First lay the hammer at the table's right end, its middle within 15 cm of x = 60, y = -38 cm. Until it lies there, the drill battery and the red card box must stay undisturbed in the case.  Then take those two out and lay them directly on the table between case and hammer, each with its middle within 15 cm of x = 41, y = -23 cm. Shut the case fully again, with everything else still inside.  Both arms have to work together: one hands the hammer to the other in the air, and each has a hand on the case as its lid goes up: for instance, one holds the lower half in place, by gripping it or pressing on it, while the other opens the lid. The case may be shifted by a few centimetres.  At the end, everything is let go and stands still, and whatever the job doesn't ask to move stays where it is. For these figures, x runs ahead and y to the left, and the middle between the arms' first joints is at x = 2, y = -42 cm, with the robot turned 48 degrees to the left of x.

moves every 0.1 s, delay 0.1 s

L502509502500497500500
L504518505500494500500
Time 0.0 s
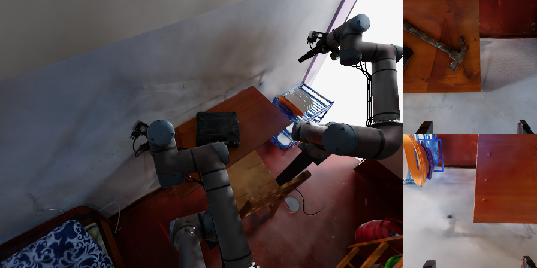C560 R641695487473588540419501442087 L453697358476589538415500447087

L509540511500487501467
L513559517501480501467
L518577522501474502467
L521590525501470502490
L522597527501467502480
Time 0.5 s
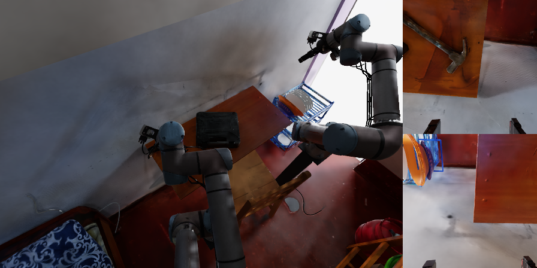C560 R641695487473588540419501442087 L456710362470589534424500435067

L523601528501466502494
L524603529501465502500
L524604528502465503500
L525604528502465503500
L524604527502465503500
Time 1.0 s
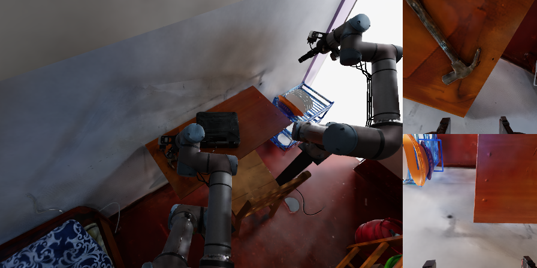C560 R641695487473588540419501442087 L463740371459588522452499412054

L524605527501465503500
L524605526501465502500
L521596522501468502500
L518587519501471502500
L513564513501479502500
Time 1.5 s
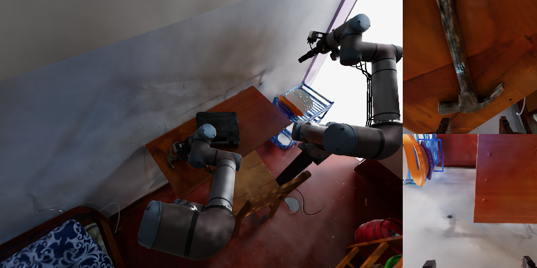C560 R641695487473588540419501442087 L470771379451587507486500401054

L509545508500485501500
L505527504500491501500
L503514503500495500500
L502507502
L501503502
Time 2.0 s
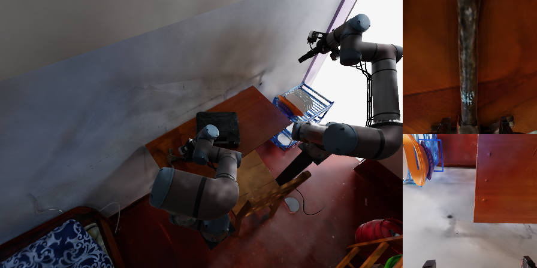C560 R641695487473588540419501442087 L473784381450586499501500400054

hold
hold
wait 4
L501505501500500496500
L503510501500500491500
L505521503501500481500
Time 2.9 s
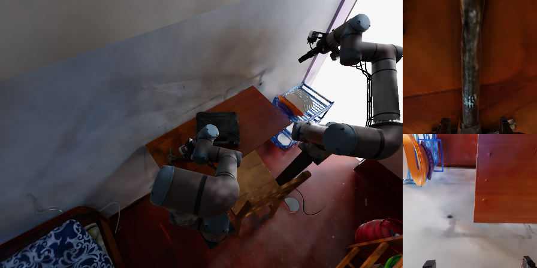C560 R641695487473588540419501442087 L473785382451587499502500400054

L506531503501500473500
L504534503501500473500
L502535503501500476500
L501528502501500483500
L500521502501500490500
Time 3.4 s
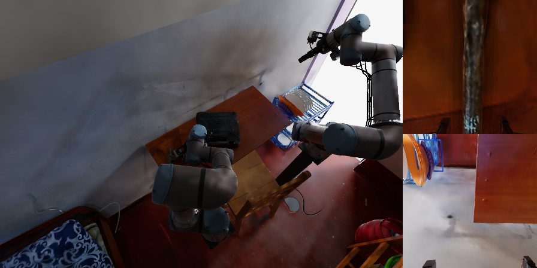C560 R641695487473588540419501442087 L475793382472596499503500400054

L500513501501500494460
L500508500500500497460
L500505499500500499460
L500503498
L500502498500500500460
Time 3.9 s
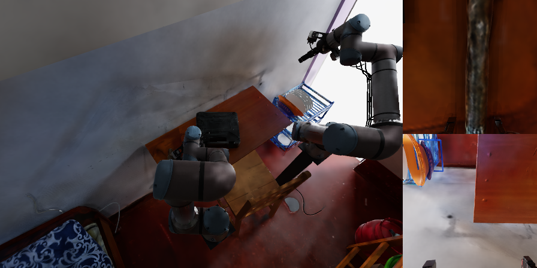C560 R641695487473588540419501442087 L475797383479598500503500400034

L500501499500500500473
L500501498500500500474
L500500500500500500474
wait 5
L500499500
hold
L500498500
L500498500
hold
hold
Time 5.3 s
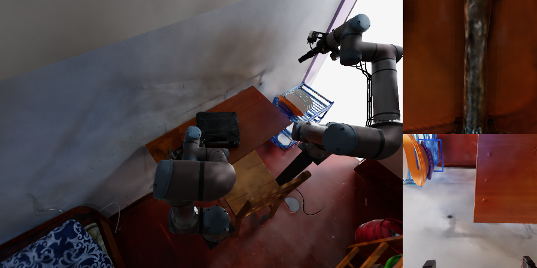C560 R641695487473588540419501442087 L475798383479598500503500400026

hold
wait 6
R492503497497501502500 L500497500
R485505493495502503500 L500493500
R466512485488505508500 L502478497
R450517477482507512500 L503464495
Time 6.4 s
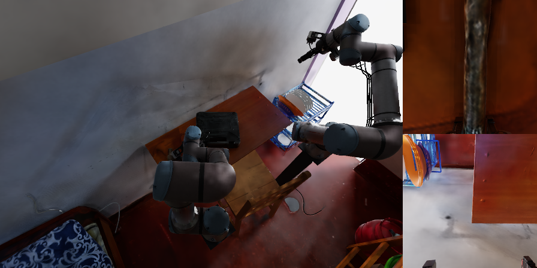C560 R640696486472588538418499443087 L475796383479598500503500400026

R434522470476509515467 L511446494503501497490
R423525465472510518467 L518432494507501494490
R417527462470511519467 L533423497515503486490
R414528460469512520490 L545418499523504480490
R412529459468512520474 L556417505530506473490
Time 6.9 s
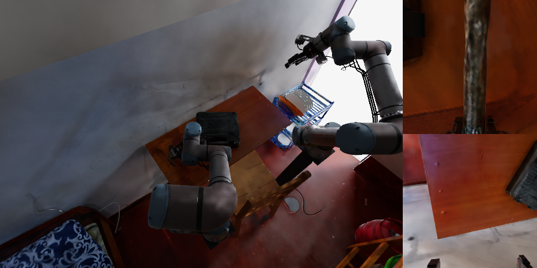C560 R620702478460589520416473453072 L479780382484599506502506400026

R412531458467512520489 L564417509534507469490
R411530458467512520500 L566425525537508467490
R411530459467512520500 L567431539539508465490
R411530459467512520500 L566441556540508465490
R411529459467512520500 L565448569540508464490
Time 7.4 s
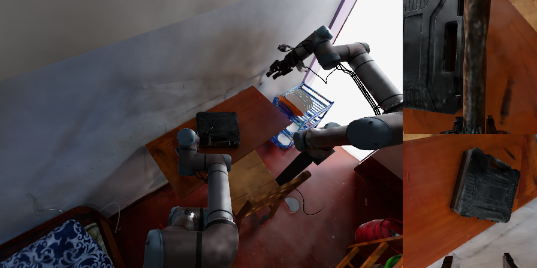C560 R593711466442581498421443478054 L497757388517590539504539408026

R411529458467512520500 L564454577540508464490
R412529458467512520500 L564457581540508464490
R415528459468511520500 L563459582540508464490
R418527460469511519500 L563460582541509464490
R433522467475509516500 L563461582541509464490
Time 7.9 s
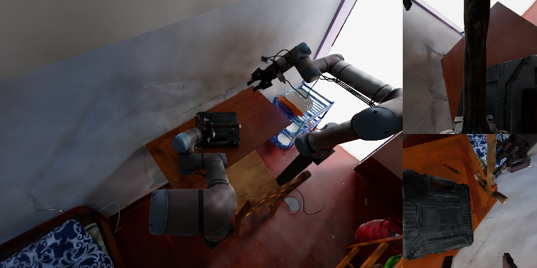C560 R566720455425563482435425510054 L516743411548556567518569430026

R447517472480507512500 L563462581541509464490
R466511480487504508500 L555469569535508469490
R480507487492502505500 L547476556529507474490
R489504493495501503500 L534486536521506482490
R495502496 L521494520513504489490
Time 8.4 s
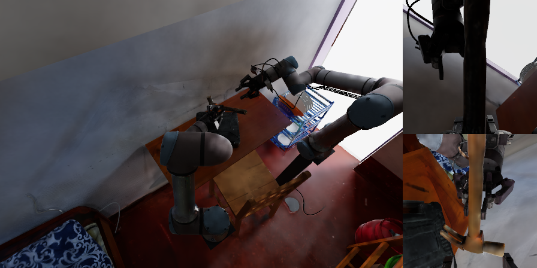C560 R551725448416549477446421529054 L532732433564512576538581455026

R498502498 L511498509507502494490
L506500504503501497490
L503500501
hold
hold
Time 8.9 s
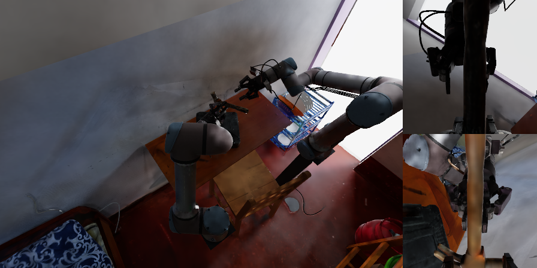C560 R550725447415548476447421531054 L536731437566501575543581461026

hold
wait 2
R494503499
R488506497
R473514493
R460522489
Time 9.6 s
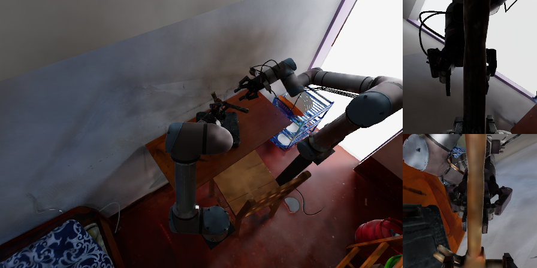C560 R549726447416548476447421531054 L536731437566501575543581460026

R451526486
R446529484
R452526486
R459522488
R470516491500500500460
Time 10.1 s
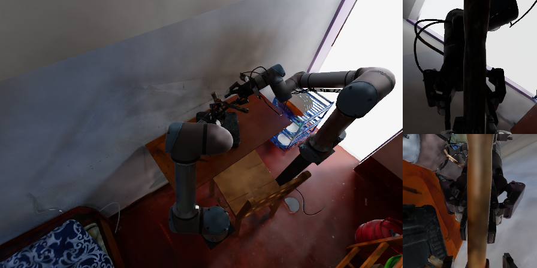C560 R536734443416548476446421531054 L536731436566501575543581460026

R479511494500500500460
R487507496500500500460
R492504498
R496501499501500500460
R497500500501500500468
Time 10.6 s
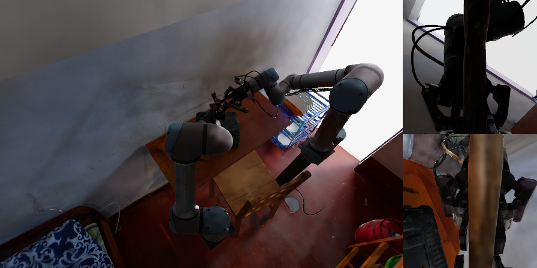C560 R530737442416548476446421531029 L536731436566501575543581461026

R498500500500500500473
R499500500500500500473
R499500500500500500473
L500500500500500500526
L500500500500500500526
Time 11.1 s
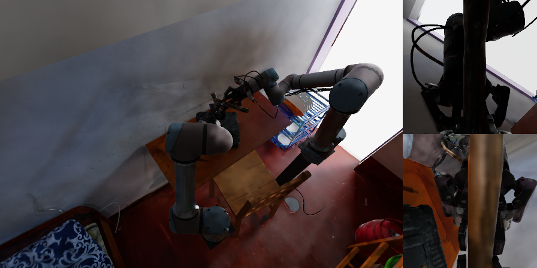C560 R529737442416548476446421530027 L536731436566501575543581461026

L497500497500500500526
L495500494500500500526
R503498501 L484501481500501501521
R506495502 L474502469499501502506
R521493510503499498490 L467504460499502509500
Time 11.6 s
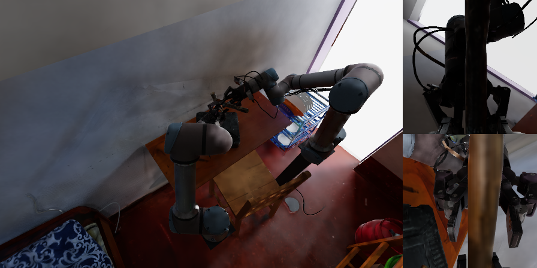C560 R530737442416548476446421530027 L534730435566501575543581461052

R535491517506498496490 L464505455499503516500
R553498532514495490490 L466508456499505528500
R566504543521492485490 L470510458499506538500
R576513554528490480490 L474512461500508545500
R583518560532488477490 L476514462499509549500
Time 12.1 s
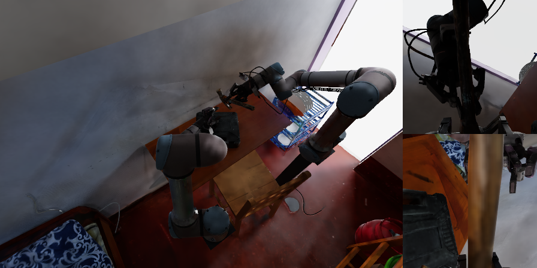C560 R541737449420557479440423521027 L524731423567515573524588460052

R586520564535486475490 L477516462499510552500
R588522566536486474490 L477517462499510553500
R588524567537485474490 L477517461499510554500
R588526568537485473490 L477517461498510554500
R582536563537486473490 L477517461498510554500
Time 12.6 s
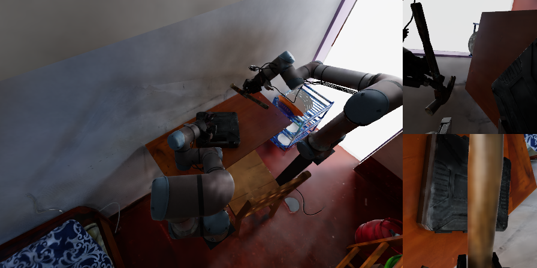C560 R566744467440580494421440487027 L517735413556548568472588461052

R577546559537486473490 L476516461498510554500
R569562551537486473490 L475515462498510554500
R563573546537486473490 L475515462498510554500
R558582541537487474490 L474514463499510554500
R554586538536487474490 L474513464499510555500
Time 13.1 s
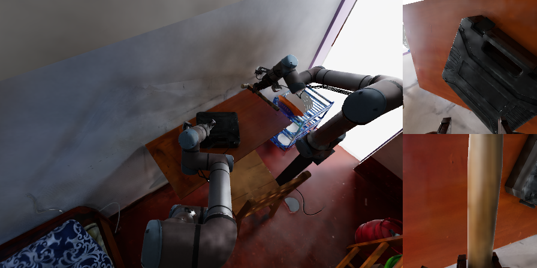C560 R588759485464591521413475457027 L511739402527572563426558466052

R545585530531489478490 L473515467500512552500
R537582524526491481490 L473517470500514550500
R526572515518494487490 L473528480502524540500
R517562509511496492490 L472539489503533531500
R510548504506498496490 L472553500503543520500
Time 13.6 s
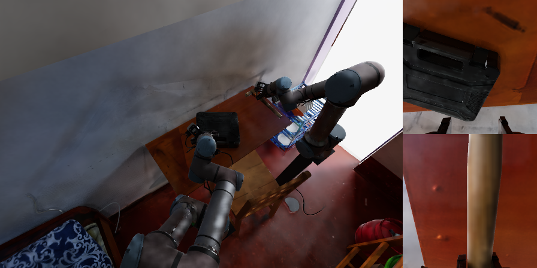C560 R601785494480587545417509445027 L503743393497578563403513479052

R505536501503499498490 L471563507502551511500
R503524500 L471569511502556506500
R502516500 L470572513502559503500
R501509500501500500527 L471570514502558501500
R501506500501500500527 L471568514502557499500
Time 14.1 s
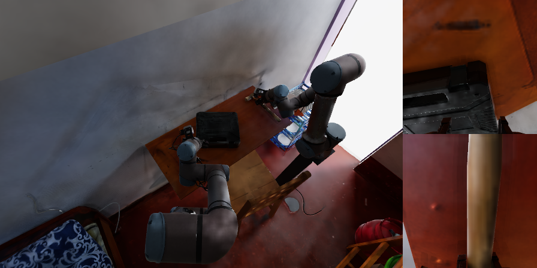C560 R603795494482586548418513445027 L495761396519578560405500530052

R500503500501500500527 L476556511502546499500
R500502500500500500527 L481543508502535498500
R500501500500500500527 L487528504501522498500
R500501500500500500512 L493517502501513499500
L496510500500506499500
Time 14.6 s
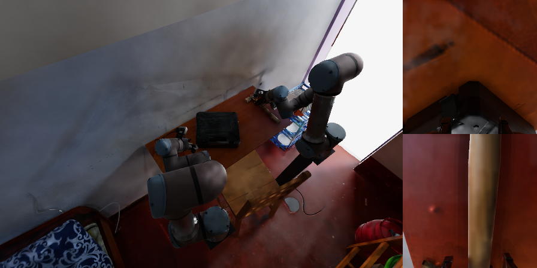C560 R603796494482586548418514445054 L489776399543577547427499568052

L498506500499503500500
L499504499
L500503499
L500502499
hold
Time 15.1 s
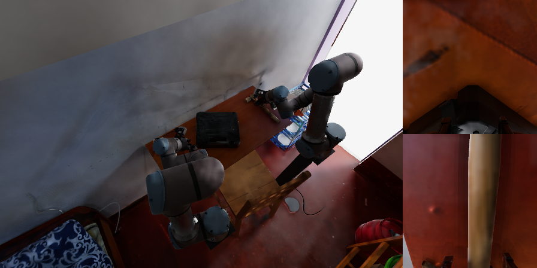C560 R603797494482586548418514445054 L488778399546577545430500571052

hold
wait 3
R501492499
R501485498
R500466492500498500500
R498450487
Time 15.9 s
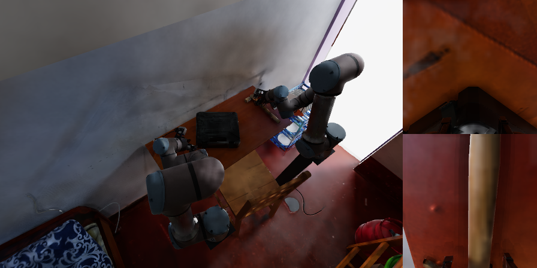C560 R603795494482586548418514445054 L488778399545577545430500571052

R489438472500492503500
R481431457501487505500
R470431440501482508472
R462433427502477511472
R455446416502474512472
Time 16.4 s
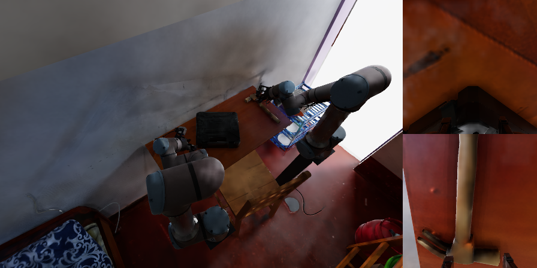C560 R599777485474585547423511437054 L488778399545577545430500571052

R451457408502473513490
R448473401502472513480
R446484396502472513495
R445492394502471513500
R445496392502471513500
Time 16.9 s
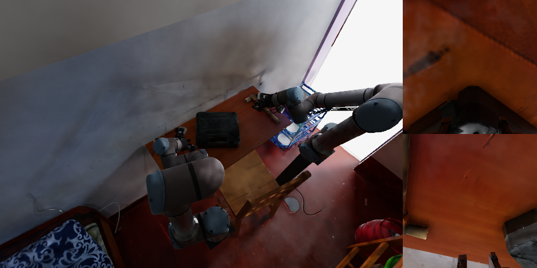C560 R583765458452579538442504419026 L488778399545577545430500571052

R445499391502471513500
R445500391502471513500
R441505396502471513500
R437510402502471513500
R430521416502472513500
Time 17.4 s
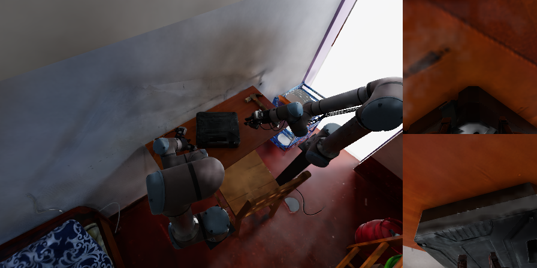C560 R566765426432570522469500405026 L488778399545577545430500571052

R423528430502473513500
R432529447501477511500
R442528461501481509500
R461520475501487506500
R475513485501492504500
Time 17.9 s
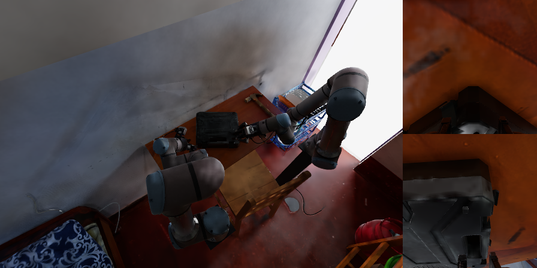C560 R545772407421561504494500400026 L488778399545577545430500571052

R486507492500496502500
R493503496
R496501498
R498500499
hold
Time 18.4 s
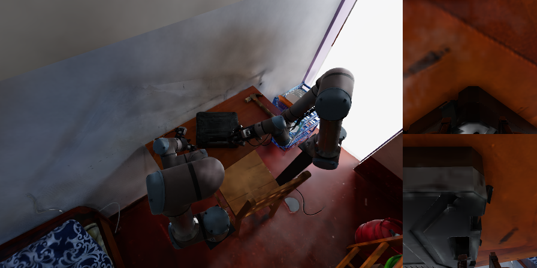C560 R541775404419559500499500400026 L488778399545577545430500571052

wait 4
R495502501 L501506501
R490505501 L502511503
R477510501 L505525506
R467516500501501500500 L508537508
R464520500 L510543510
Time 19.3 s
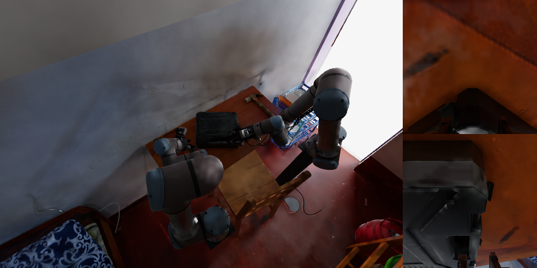C560 R538776404419559500500499400026 L489781400545577545430500571052

R464523500 L512544511
R469526500 L512538511
R475528500 L512532511
R482524500 L510524509
R487520500 L508517507
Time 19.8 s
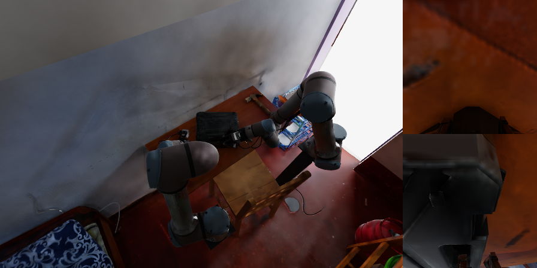C560 R528782404419559501499500400026 L492792403545577545430500571052

R492514500500500500473 L506511505500500499485
R495509500500500500473 L504506504501500499485
R497506500500500500473 L503503502501500500485
R498503501 L502501501
R499502501500501500481
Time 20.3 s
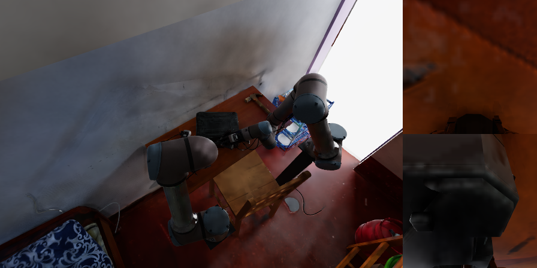C560 R525786404419559501499500400016 L493796405546577545430500571039

R500502500500500500486
R500502500500500499486
R501502500500500499486
hold
R501502500
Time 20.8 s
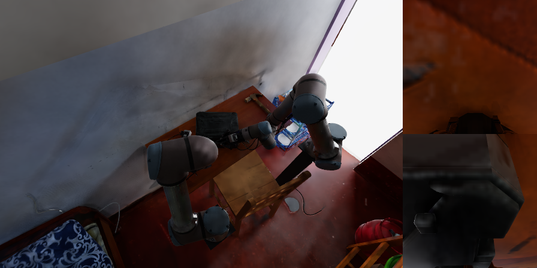C560 R525786404419558501499500400014 L494796405545577546430499571038

R501502500
R501502500
R501502500
R501502500
R501502500
R501500500499500499490 L500500500499500499489
R501499500 L500500500499500499489
R501494500496500499490 L500500500499500499489
R501490501494500500490 L500500500
R502479502489500500490 L501500499500500500490
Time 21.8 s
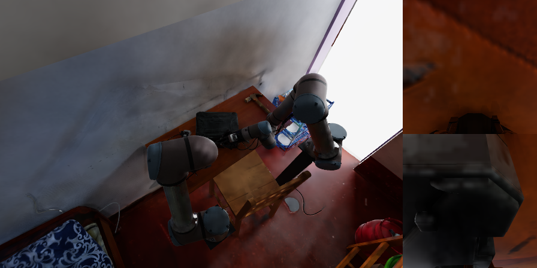C560 R525786404419559501499499400014 L494796405546577545430500571037

R502468503485500500490 L502500499500500500490
R503456505479500500490 L503500497500500500490
R505446507475500500490 L504500495
R506438511470500500490 L506500493
R507431514467500501490 L507500491
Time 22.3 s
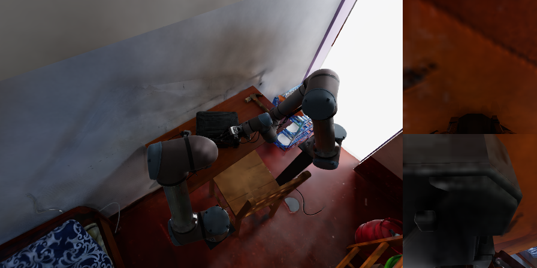C560 R525777406419558491499482402014 L494796405545577546429500571036

R508429520464500501490 L509500490
R509428524463500501490 L509500489
R508430531462500501490 L509500490
R508432537462500501490 L507499490
R506436544462500501490 L506499490
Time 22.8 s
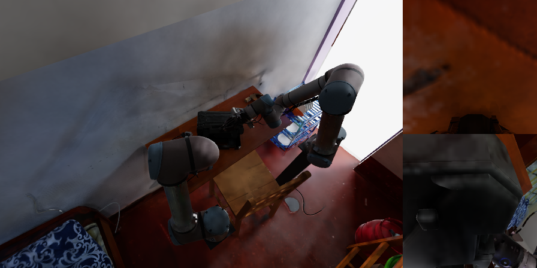C560 R528758412419551470498448415014 L496796402545577545429500571034

R505439551462501501490 L505499492
R503445557462501501490 L503499495
R503450562463501501490 L502499498500500500494
R502457563464501501490
R502463564466500501490
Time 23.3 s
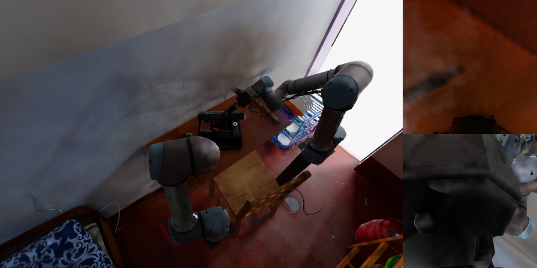C560 R529741427419535453498419442014 L497796400545577545430500571030

R501470560469500501490
R501476556472501502490
R501481549476501501490
R501485543479501501490
R500488537482501501490
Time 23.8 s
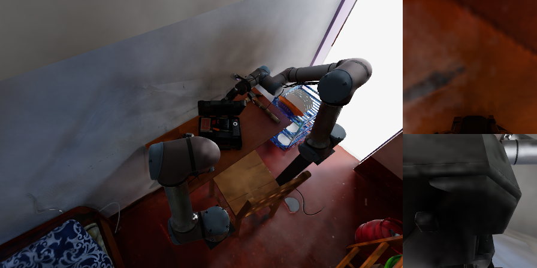C560 R529734444419519445499405470014 L497796400545577545429500571029

R500491532484501501490
R500492529486501501490
R501494526487501501490 L501499501
R501494524489501501490
R501495522490501501490
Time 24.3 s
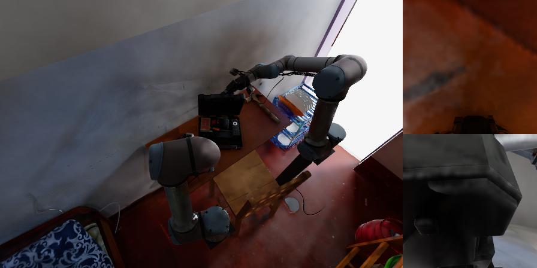C560 R529732454419509443499401486014 L497796400545577545429500571028

R501496519491501501490
R500496516493501500490
R500497512495501500490
R500497508496500500490
R500498505
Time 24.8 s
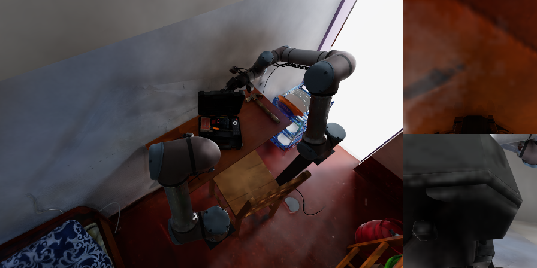C560 R530731459418503442500400495014 L497796400545577545430500571027

R500498503
R500498502
hold
hold
hold
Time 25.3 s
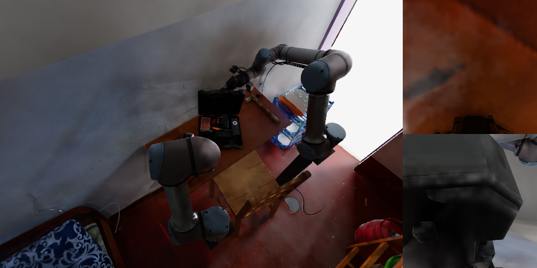C560 R530731460418502442500400497014 L498796400545577545430500571027

hold
hold
hold
L499498499500500500538
L498496498500500500538
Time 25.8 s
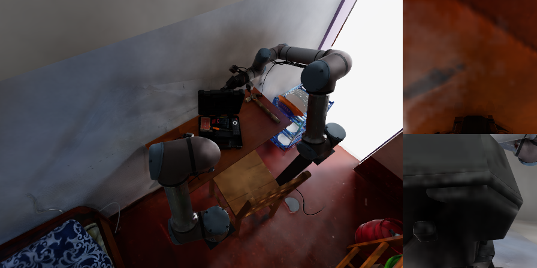C560 R530731460418502442500400497014 L498796400545577545430500571027

L494484494500500500538
L489472489500500500538
L489460490499495499525
L490452491499490499511
L501456503498477497500
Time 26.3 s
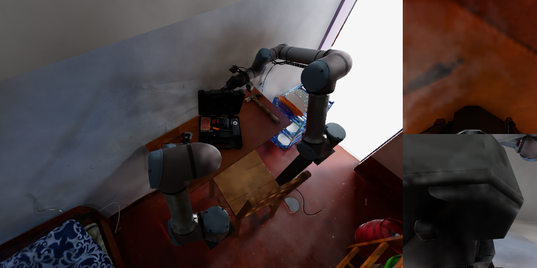C560 R530731460418502442500400497014 L496790399545577546429500570065

L510462515497465496500
L521471527497454495500
L528477536497447494500
L532480541497442493500
L535482543498440493500
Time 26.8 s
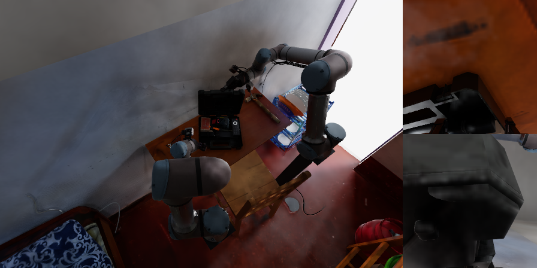C560 R530731460418502442500400497014 L499779404528578556408504540065

L536482544498439493500
L537483544498439493500
L537484544498438494500
L537485544498438494500
L538490544498439495500
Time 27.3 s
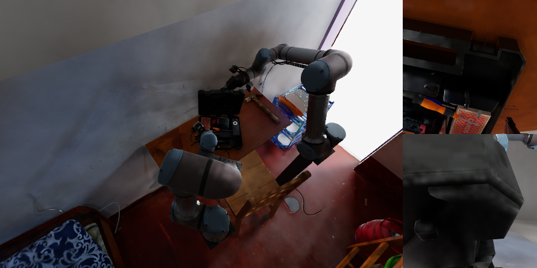C560 R530731460418502442500400497014 L509775417495580560403511477065

L538494544498439495500
L539500544498439495500
L539504543498439495500
L538507542498440495500
L537509541497440495500
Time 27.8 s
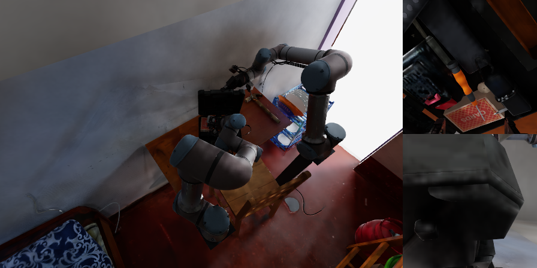C560 R530731460418502442500400497014 L521774430466583544437515424065

L532508535497449496500
L527507529497457497500
L518505520498470498500
L511504512499481499500
L505503507499489500500
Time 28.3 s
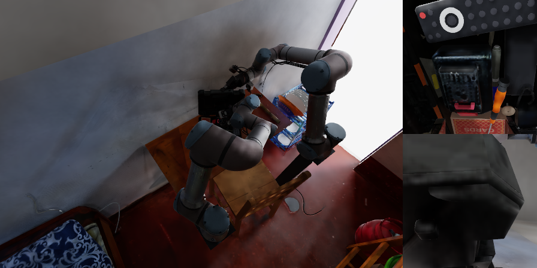C560 R530731460418502442500400497014 L530776440453586521482514403065

L502502503500494500500
L501502501
hold
hold
hold
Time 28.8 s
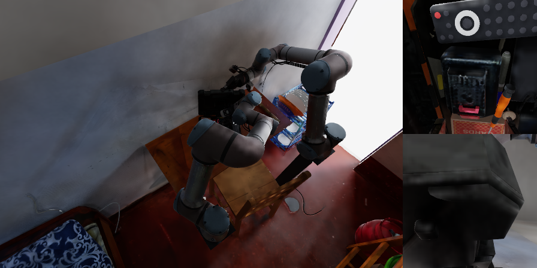C560 R530731460418502442500400497014 L531776442451586517490514402065

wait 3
L500504502
L500509504
L500518507500499500500
L500526510500498500500
L500527510
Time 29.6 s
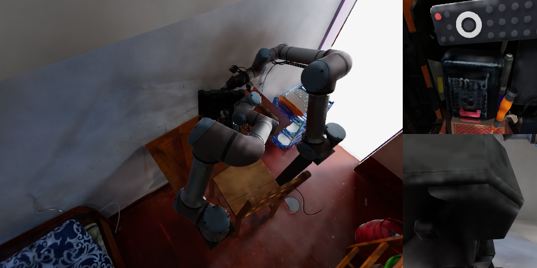C560 R530731460418502442500400497014 L531779442451586517490514401065

L501527509
L500524507
L500522505
L500517504
L501512503
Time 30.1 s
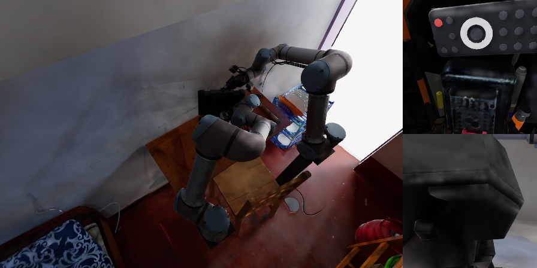C560 R530731460418502442500400497014 L532786445451586517491514401065

L500508501500499500460
L500506501499499500460
L500503500500499500460
hold
L500501500500500500460
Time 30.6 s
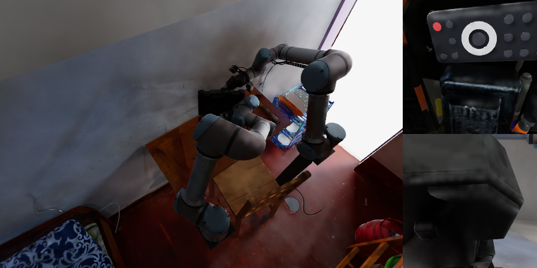C560 R530731460418502442500400497014 L532789445451586516492514401051

L499501500500500500460
L500501500500500500460
L500501500500500500460
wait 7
L499498499
L499494498
L500479494
L500465490
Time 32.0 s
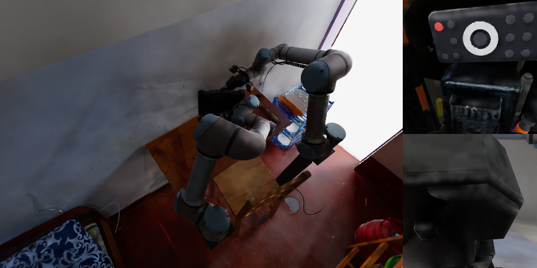C560 R530731460418502442500400497014 L532789445451586516492514401049

L510453488500505500490
L521447486500510500490
L544455489500522500490
L564465492500532500490
L582477496500541500490
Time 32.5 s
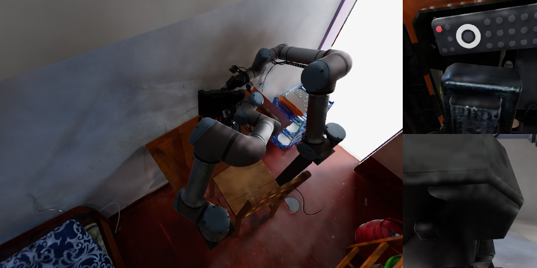C560 R530731460418502442500400497014 L536777442453586520484514402049

L595485499500548500490
L600493506500551500490
L602498513501553500490
L599505527501554500490
L595512538501554500490
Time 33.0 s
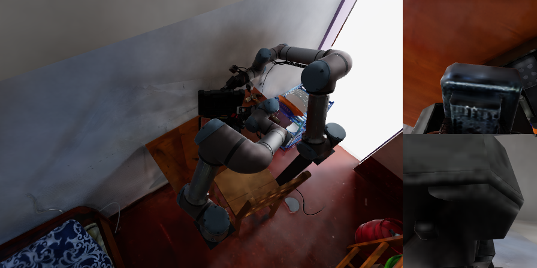C560 R530731460418502442500400497014 L564773443468586539440514421049

L584521543501550500490
L575527545501546500490
L556535536501534500490
L539540526501524500490
L523537517501514500490
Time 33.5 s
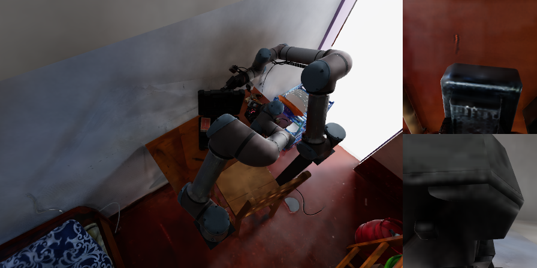C560 R530731460418502442500400497014 L588780454490586550410514459049

L512533509500508500490
L506524505500504500490
L503516502
L502509502500501500521
L501505501500500500521
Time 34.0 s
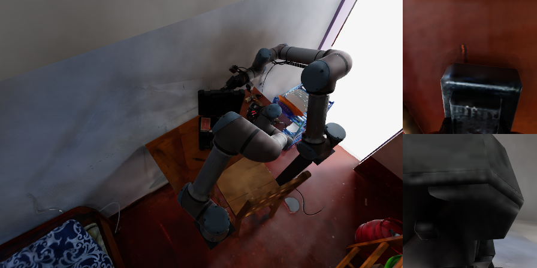C560 R530731460418502442500400497014 L592789457495586551406514468049

L500503501500500500521
L500501501500500500521
L500500501500500500516
hold
hold
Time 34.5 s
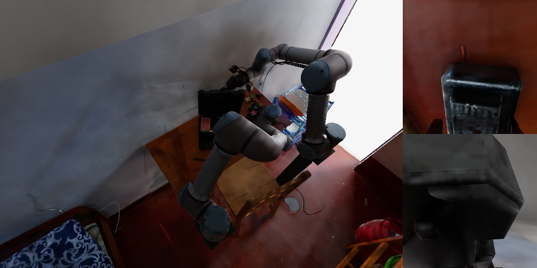C560 R530731460418502442500400497014 L592790457495586551406514468070

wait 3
L500493500
L500485500
L490473496500501500500
L480461492501503500500
L457463484501506502505
L437468476500509503505
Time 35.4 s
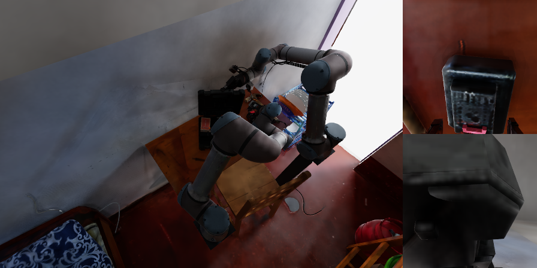C560 R530731460418502442500400497014 L590785456495586551406513469070

L420475469500511504505
L409480465500513504505
L402487465500514505500
L398492466500515505500
L395499471501515505500
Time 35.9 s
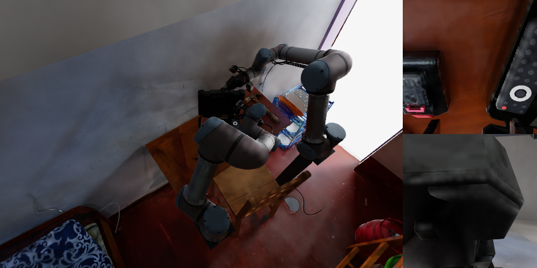C560 R530731460418502442500400497014 L567777448498586551402509480075

L393505476501515505500
L392509480501515505500
L391512482500515505500
L396513484500514505500
L400513485500514505500
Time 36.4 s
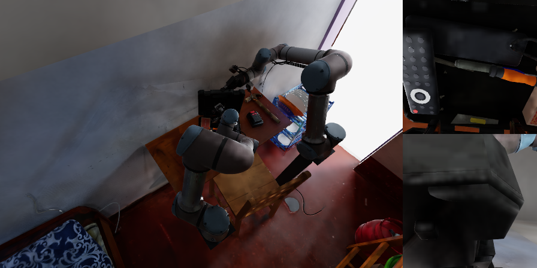C560 R530731460418502442500400497014 L534779442501586551400504495075

L420511488500511504500
L439509490500509503500
L461507493500505502500
L477504495500503501500
L488502497
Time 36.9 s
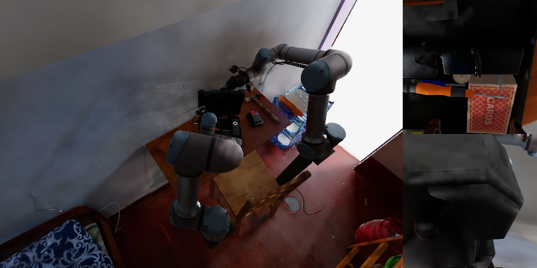C560 R530731460418502442500400497014 L512782439503586551400500506075

L494501498
L497501499
hold
hold
hold
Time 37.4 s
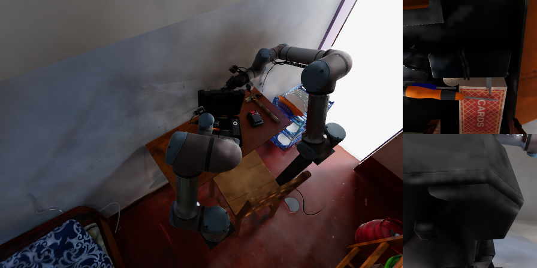C560 R530731460418502442500400497014 L510783438504586551400500507075

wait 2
L500504499
L500509498
L499516498
L498522499500501500500
L498523501
L499522503
L499519505
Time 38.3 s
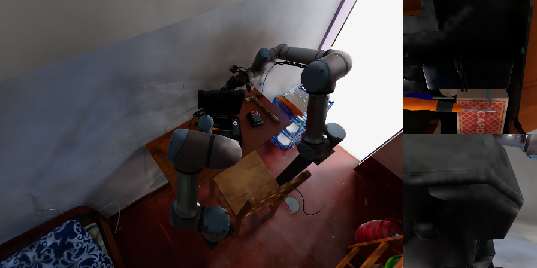C560 R530731460418502442500400497014 L509787438504586551400500508075

L500518507
L500516508
L501514509
L501512506
L501508506
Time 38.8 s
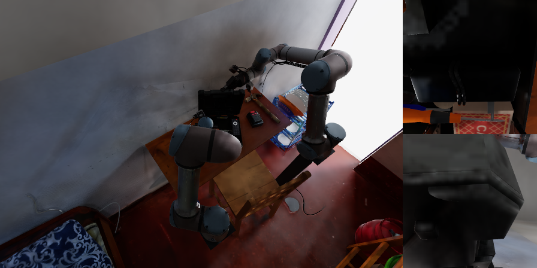C560 R530731460418502442500400497014 L509793440504586551400500508075

L500506504500500500460
L500505503500500500460
L499503502500500500460
L499501502
L500500502501500500460
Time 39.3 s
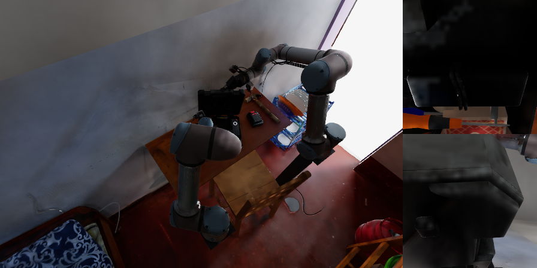C560 R530731460418502442500400497014 L509795441504586551400500508058

L500500501500500500460
L500500500500500500460
L500500500500500500460
hold
L500497499
L500494499
L500482496
L500469492
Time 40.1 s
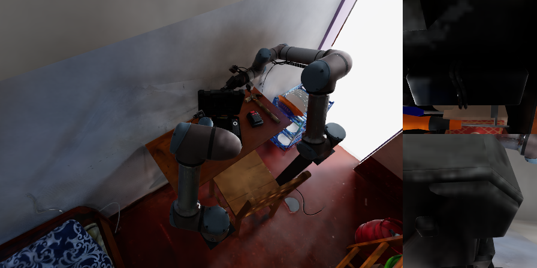C560 R530731460418502442500400497014 L509795441504586551400500508055

L507457488
L513448483
L535453480
L554461477500499500490
L575473476500498500490
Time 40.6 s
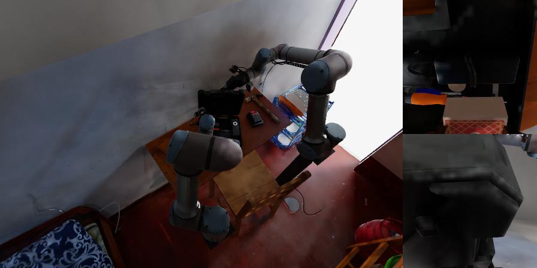C560 R530731460418502442500400497014 L513783437504586551400500508055

L590482475
L599490474500497500490
L604496474501497500490
L606502473501497500490
L607507473501497500490
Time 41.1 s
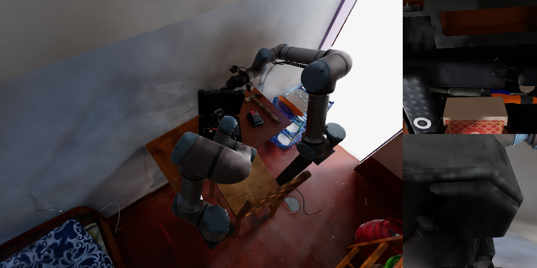C560 R530731460418502442500400497014 L539778430503586551400500506055

L607511473501497500490
L607514474
L595521477500497500490
L583527480
L559534485
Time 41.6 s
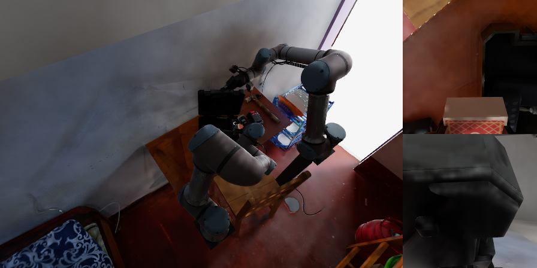C560 R530731460418502442500400497014 L570782422501586551400500503055

L539539490
L523535495
L512530497
L506521499
L503514499
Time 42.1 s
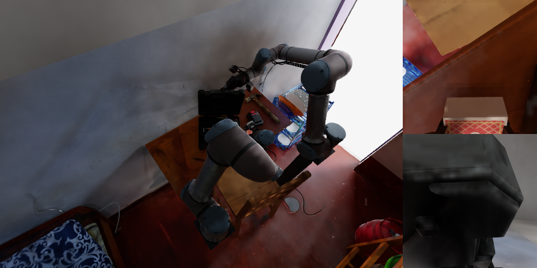C560 R530731460418502442500400497014 L582792419501586551400500502055

L501509499500500500515
L501505500500500500515
L501503500500500500515
L501501500501500500515
L501500500501500500513
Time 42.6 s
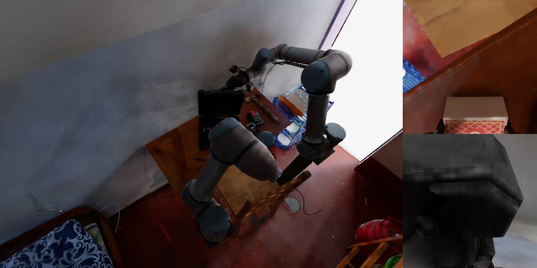C560 R530731460418502442500400497014 L582795418501586551400500502063

hold
hold
hold
hold
hold
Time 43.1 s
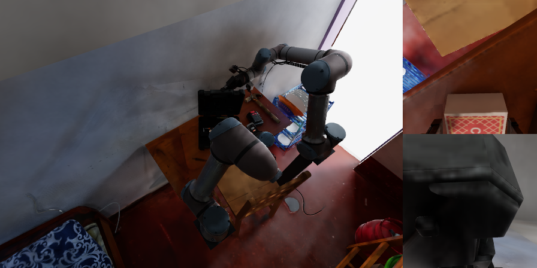C560 R530731460418502442500400497014 L582795418501586552400500502070

hold
L500493499
L500485498
R500500498 L496468494
R500500497501500500490 L492453490499499499500
R500500494503500500490 L474450481499497499500
R500500491504500500490 L458451473498495499500
R500500487506500500490 L437460465497493499500
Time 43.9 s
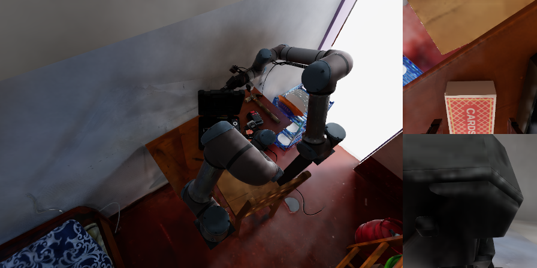C560 R530731460418503442500400496014 L580786416500586551400500501070

R500500484508500500490 L422468459496492499500
R500500480509500500490 L412474454496491499500
R500500478510500500490 L406477451495490499500
R500500475512500500490 L403479450495490499500
R501501473512500500490 L402480449495490499500
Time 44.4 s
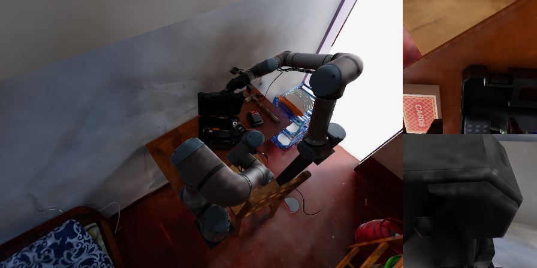C560 R529731455418507443500401488014 L557776404497588548400501493070

R501502470514500500490 L401481449496490499500
R501503467515501500490 L402481449496490499500
R501506461519501500490 L402481448496490499500
R500509456521501500490 L402481448495490499500
R500514449525500500490 L402481448495489499500
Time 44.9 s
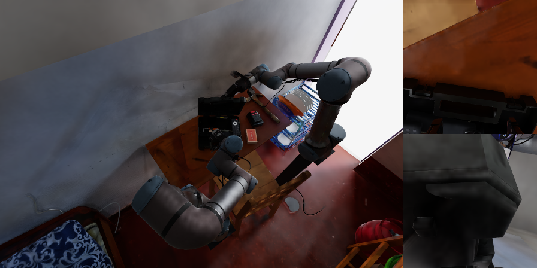C560 R529733446419516444499404473014 L527769390493590543402501482070

R500518443528500501490 L402481448495489499500
R500525439532500501490 L402481448495489499500
R500530437534500501490 L402481448496490499500
R500537437536501501490 L402481447496490499500
R500542438537501501490 L403480447496490499500
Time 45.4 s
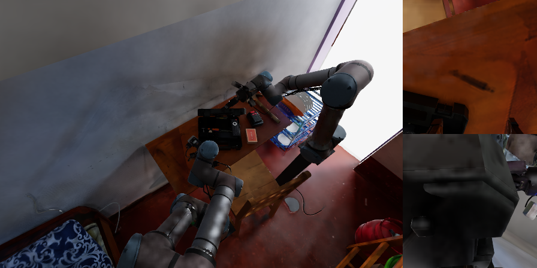C560 R529739429419532451499416446014 L497764375489592537404500471070

R500548441538501501490 L407480450496490499500
R500552444538501501490 L412480453496491499500
R501558450538500500490 L429484462497493499500
R501562454538500500490 L445487470498494499500
R501565460537500500490 L465491481499496499500
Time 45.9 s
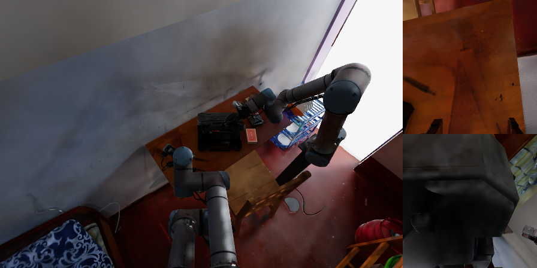C560 R529754412419549468499444417014 L470759361486594532408500462070

R501567465536500500490 L479494489
R501565472534500500490 L489497494
R501562478531500500490 L495498497
R502554484527500500490 L498499499
R502547489523500500490
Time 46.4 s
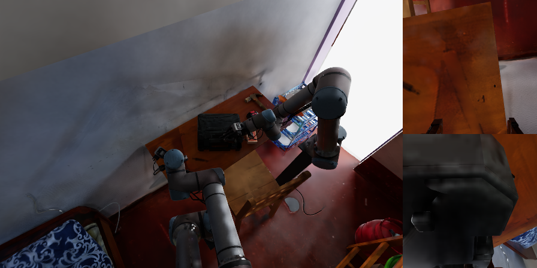C560 R528773402419557487499477403014 L463757357486594531409500459070

R502538492518500500490
R502530495515500500490
R501523497511500500490
R500517498508500500490
R500511499505500500490
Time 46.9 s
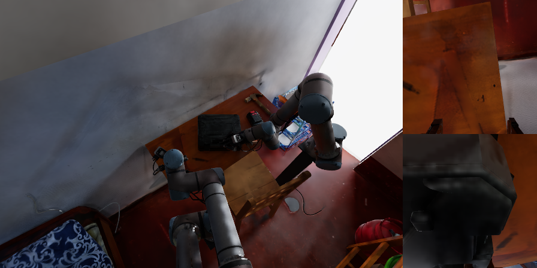C560 R529784399419559498499496400014 L463757357486594531409500459070

R500506499
R500503500
hold
hold
hold
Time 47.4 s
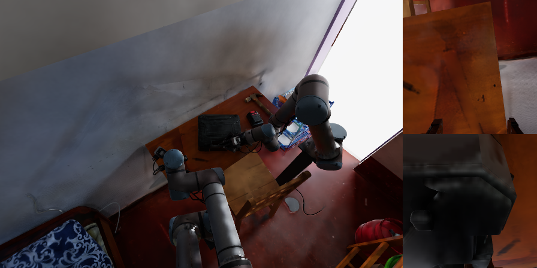C560 R529786399419559500499499400014 L463757357486594531409500459070

R500501500500500500514
R500500500500500500512
R502494500500501500512
R504488500500501500512
R510474500500501500512
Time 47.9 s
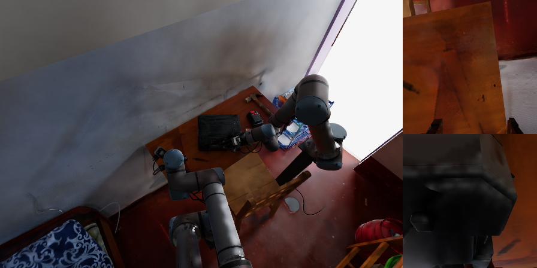C560 R529786399419559501499500400020 L463757357486594531409500459070

R515461499
R525447499
R533436500
R537434500499500500540
R539434500499500500540
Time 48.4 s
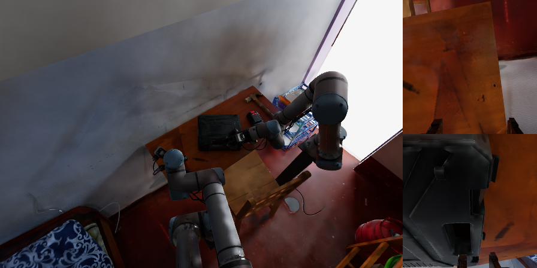C560 R534774399419559501498500400026 L463757357486594531409500459070

R532449500500500500540
R524462499500500500540
R516477499500500500536
R509487499500500500521
R505493499500500500507
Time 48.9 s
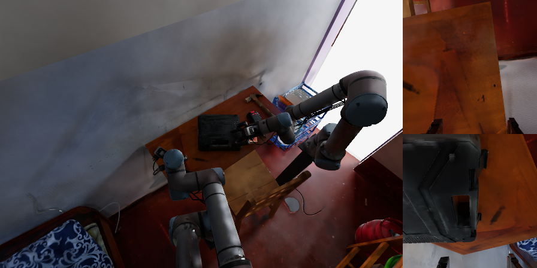C560 R542759399419559501498500400064 L463757357486594531409500459070

R503497500
R502498500
hold
hold
hold
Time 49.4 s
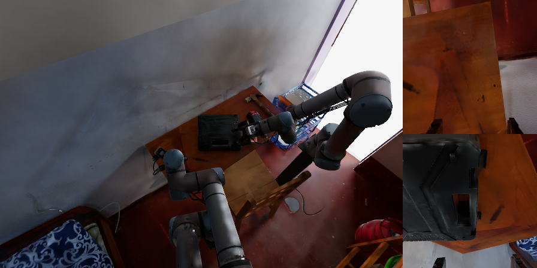C560 R543758399419559501498500400069 L463757357486594531409500459070

hold
hold
hold
hold
hold
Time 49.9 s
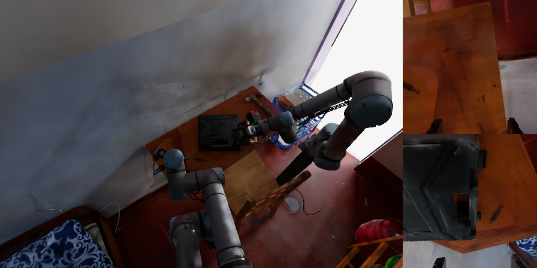C560 R543758399419559501498500400069 L463757357486594531409500459070

hold
hold
hold
hold
hold
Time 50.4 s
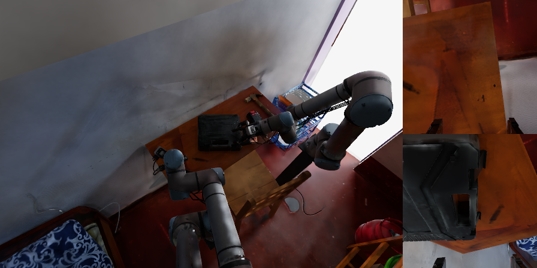C560 R543758399419559501498500400069 L463757357486594531409500459070

hold
hold
hold
hold
hold
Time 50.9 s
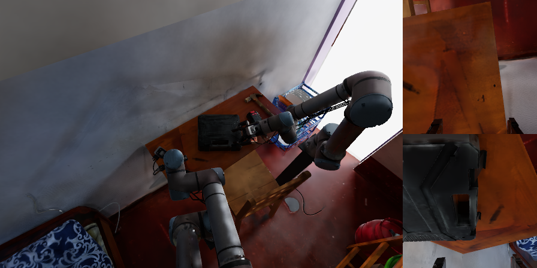C560 R543758399419559501498500400069 L463757357486594531409500459070

done
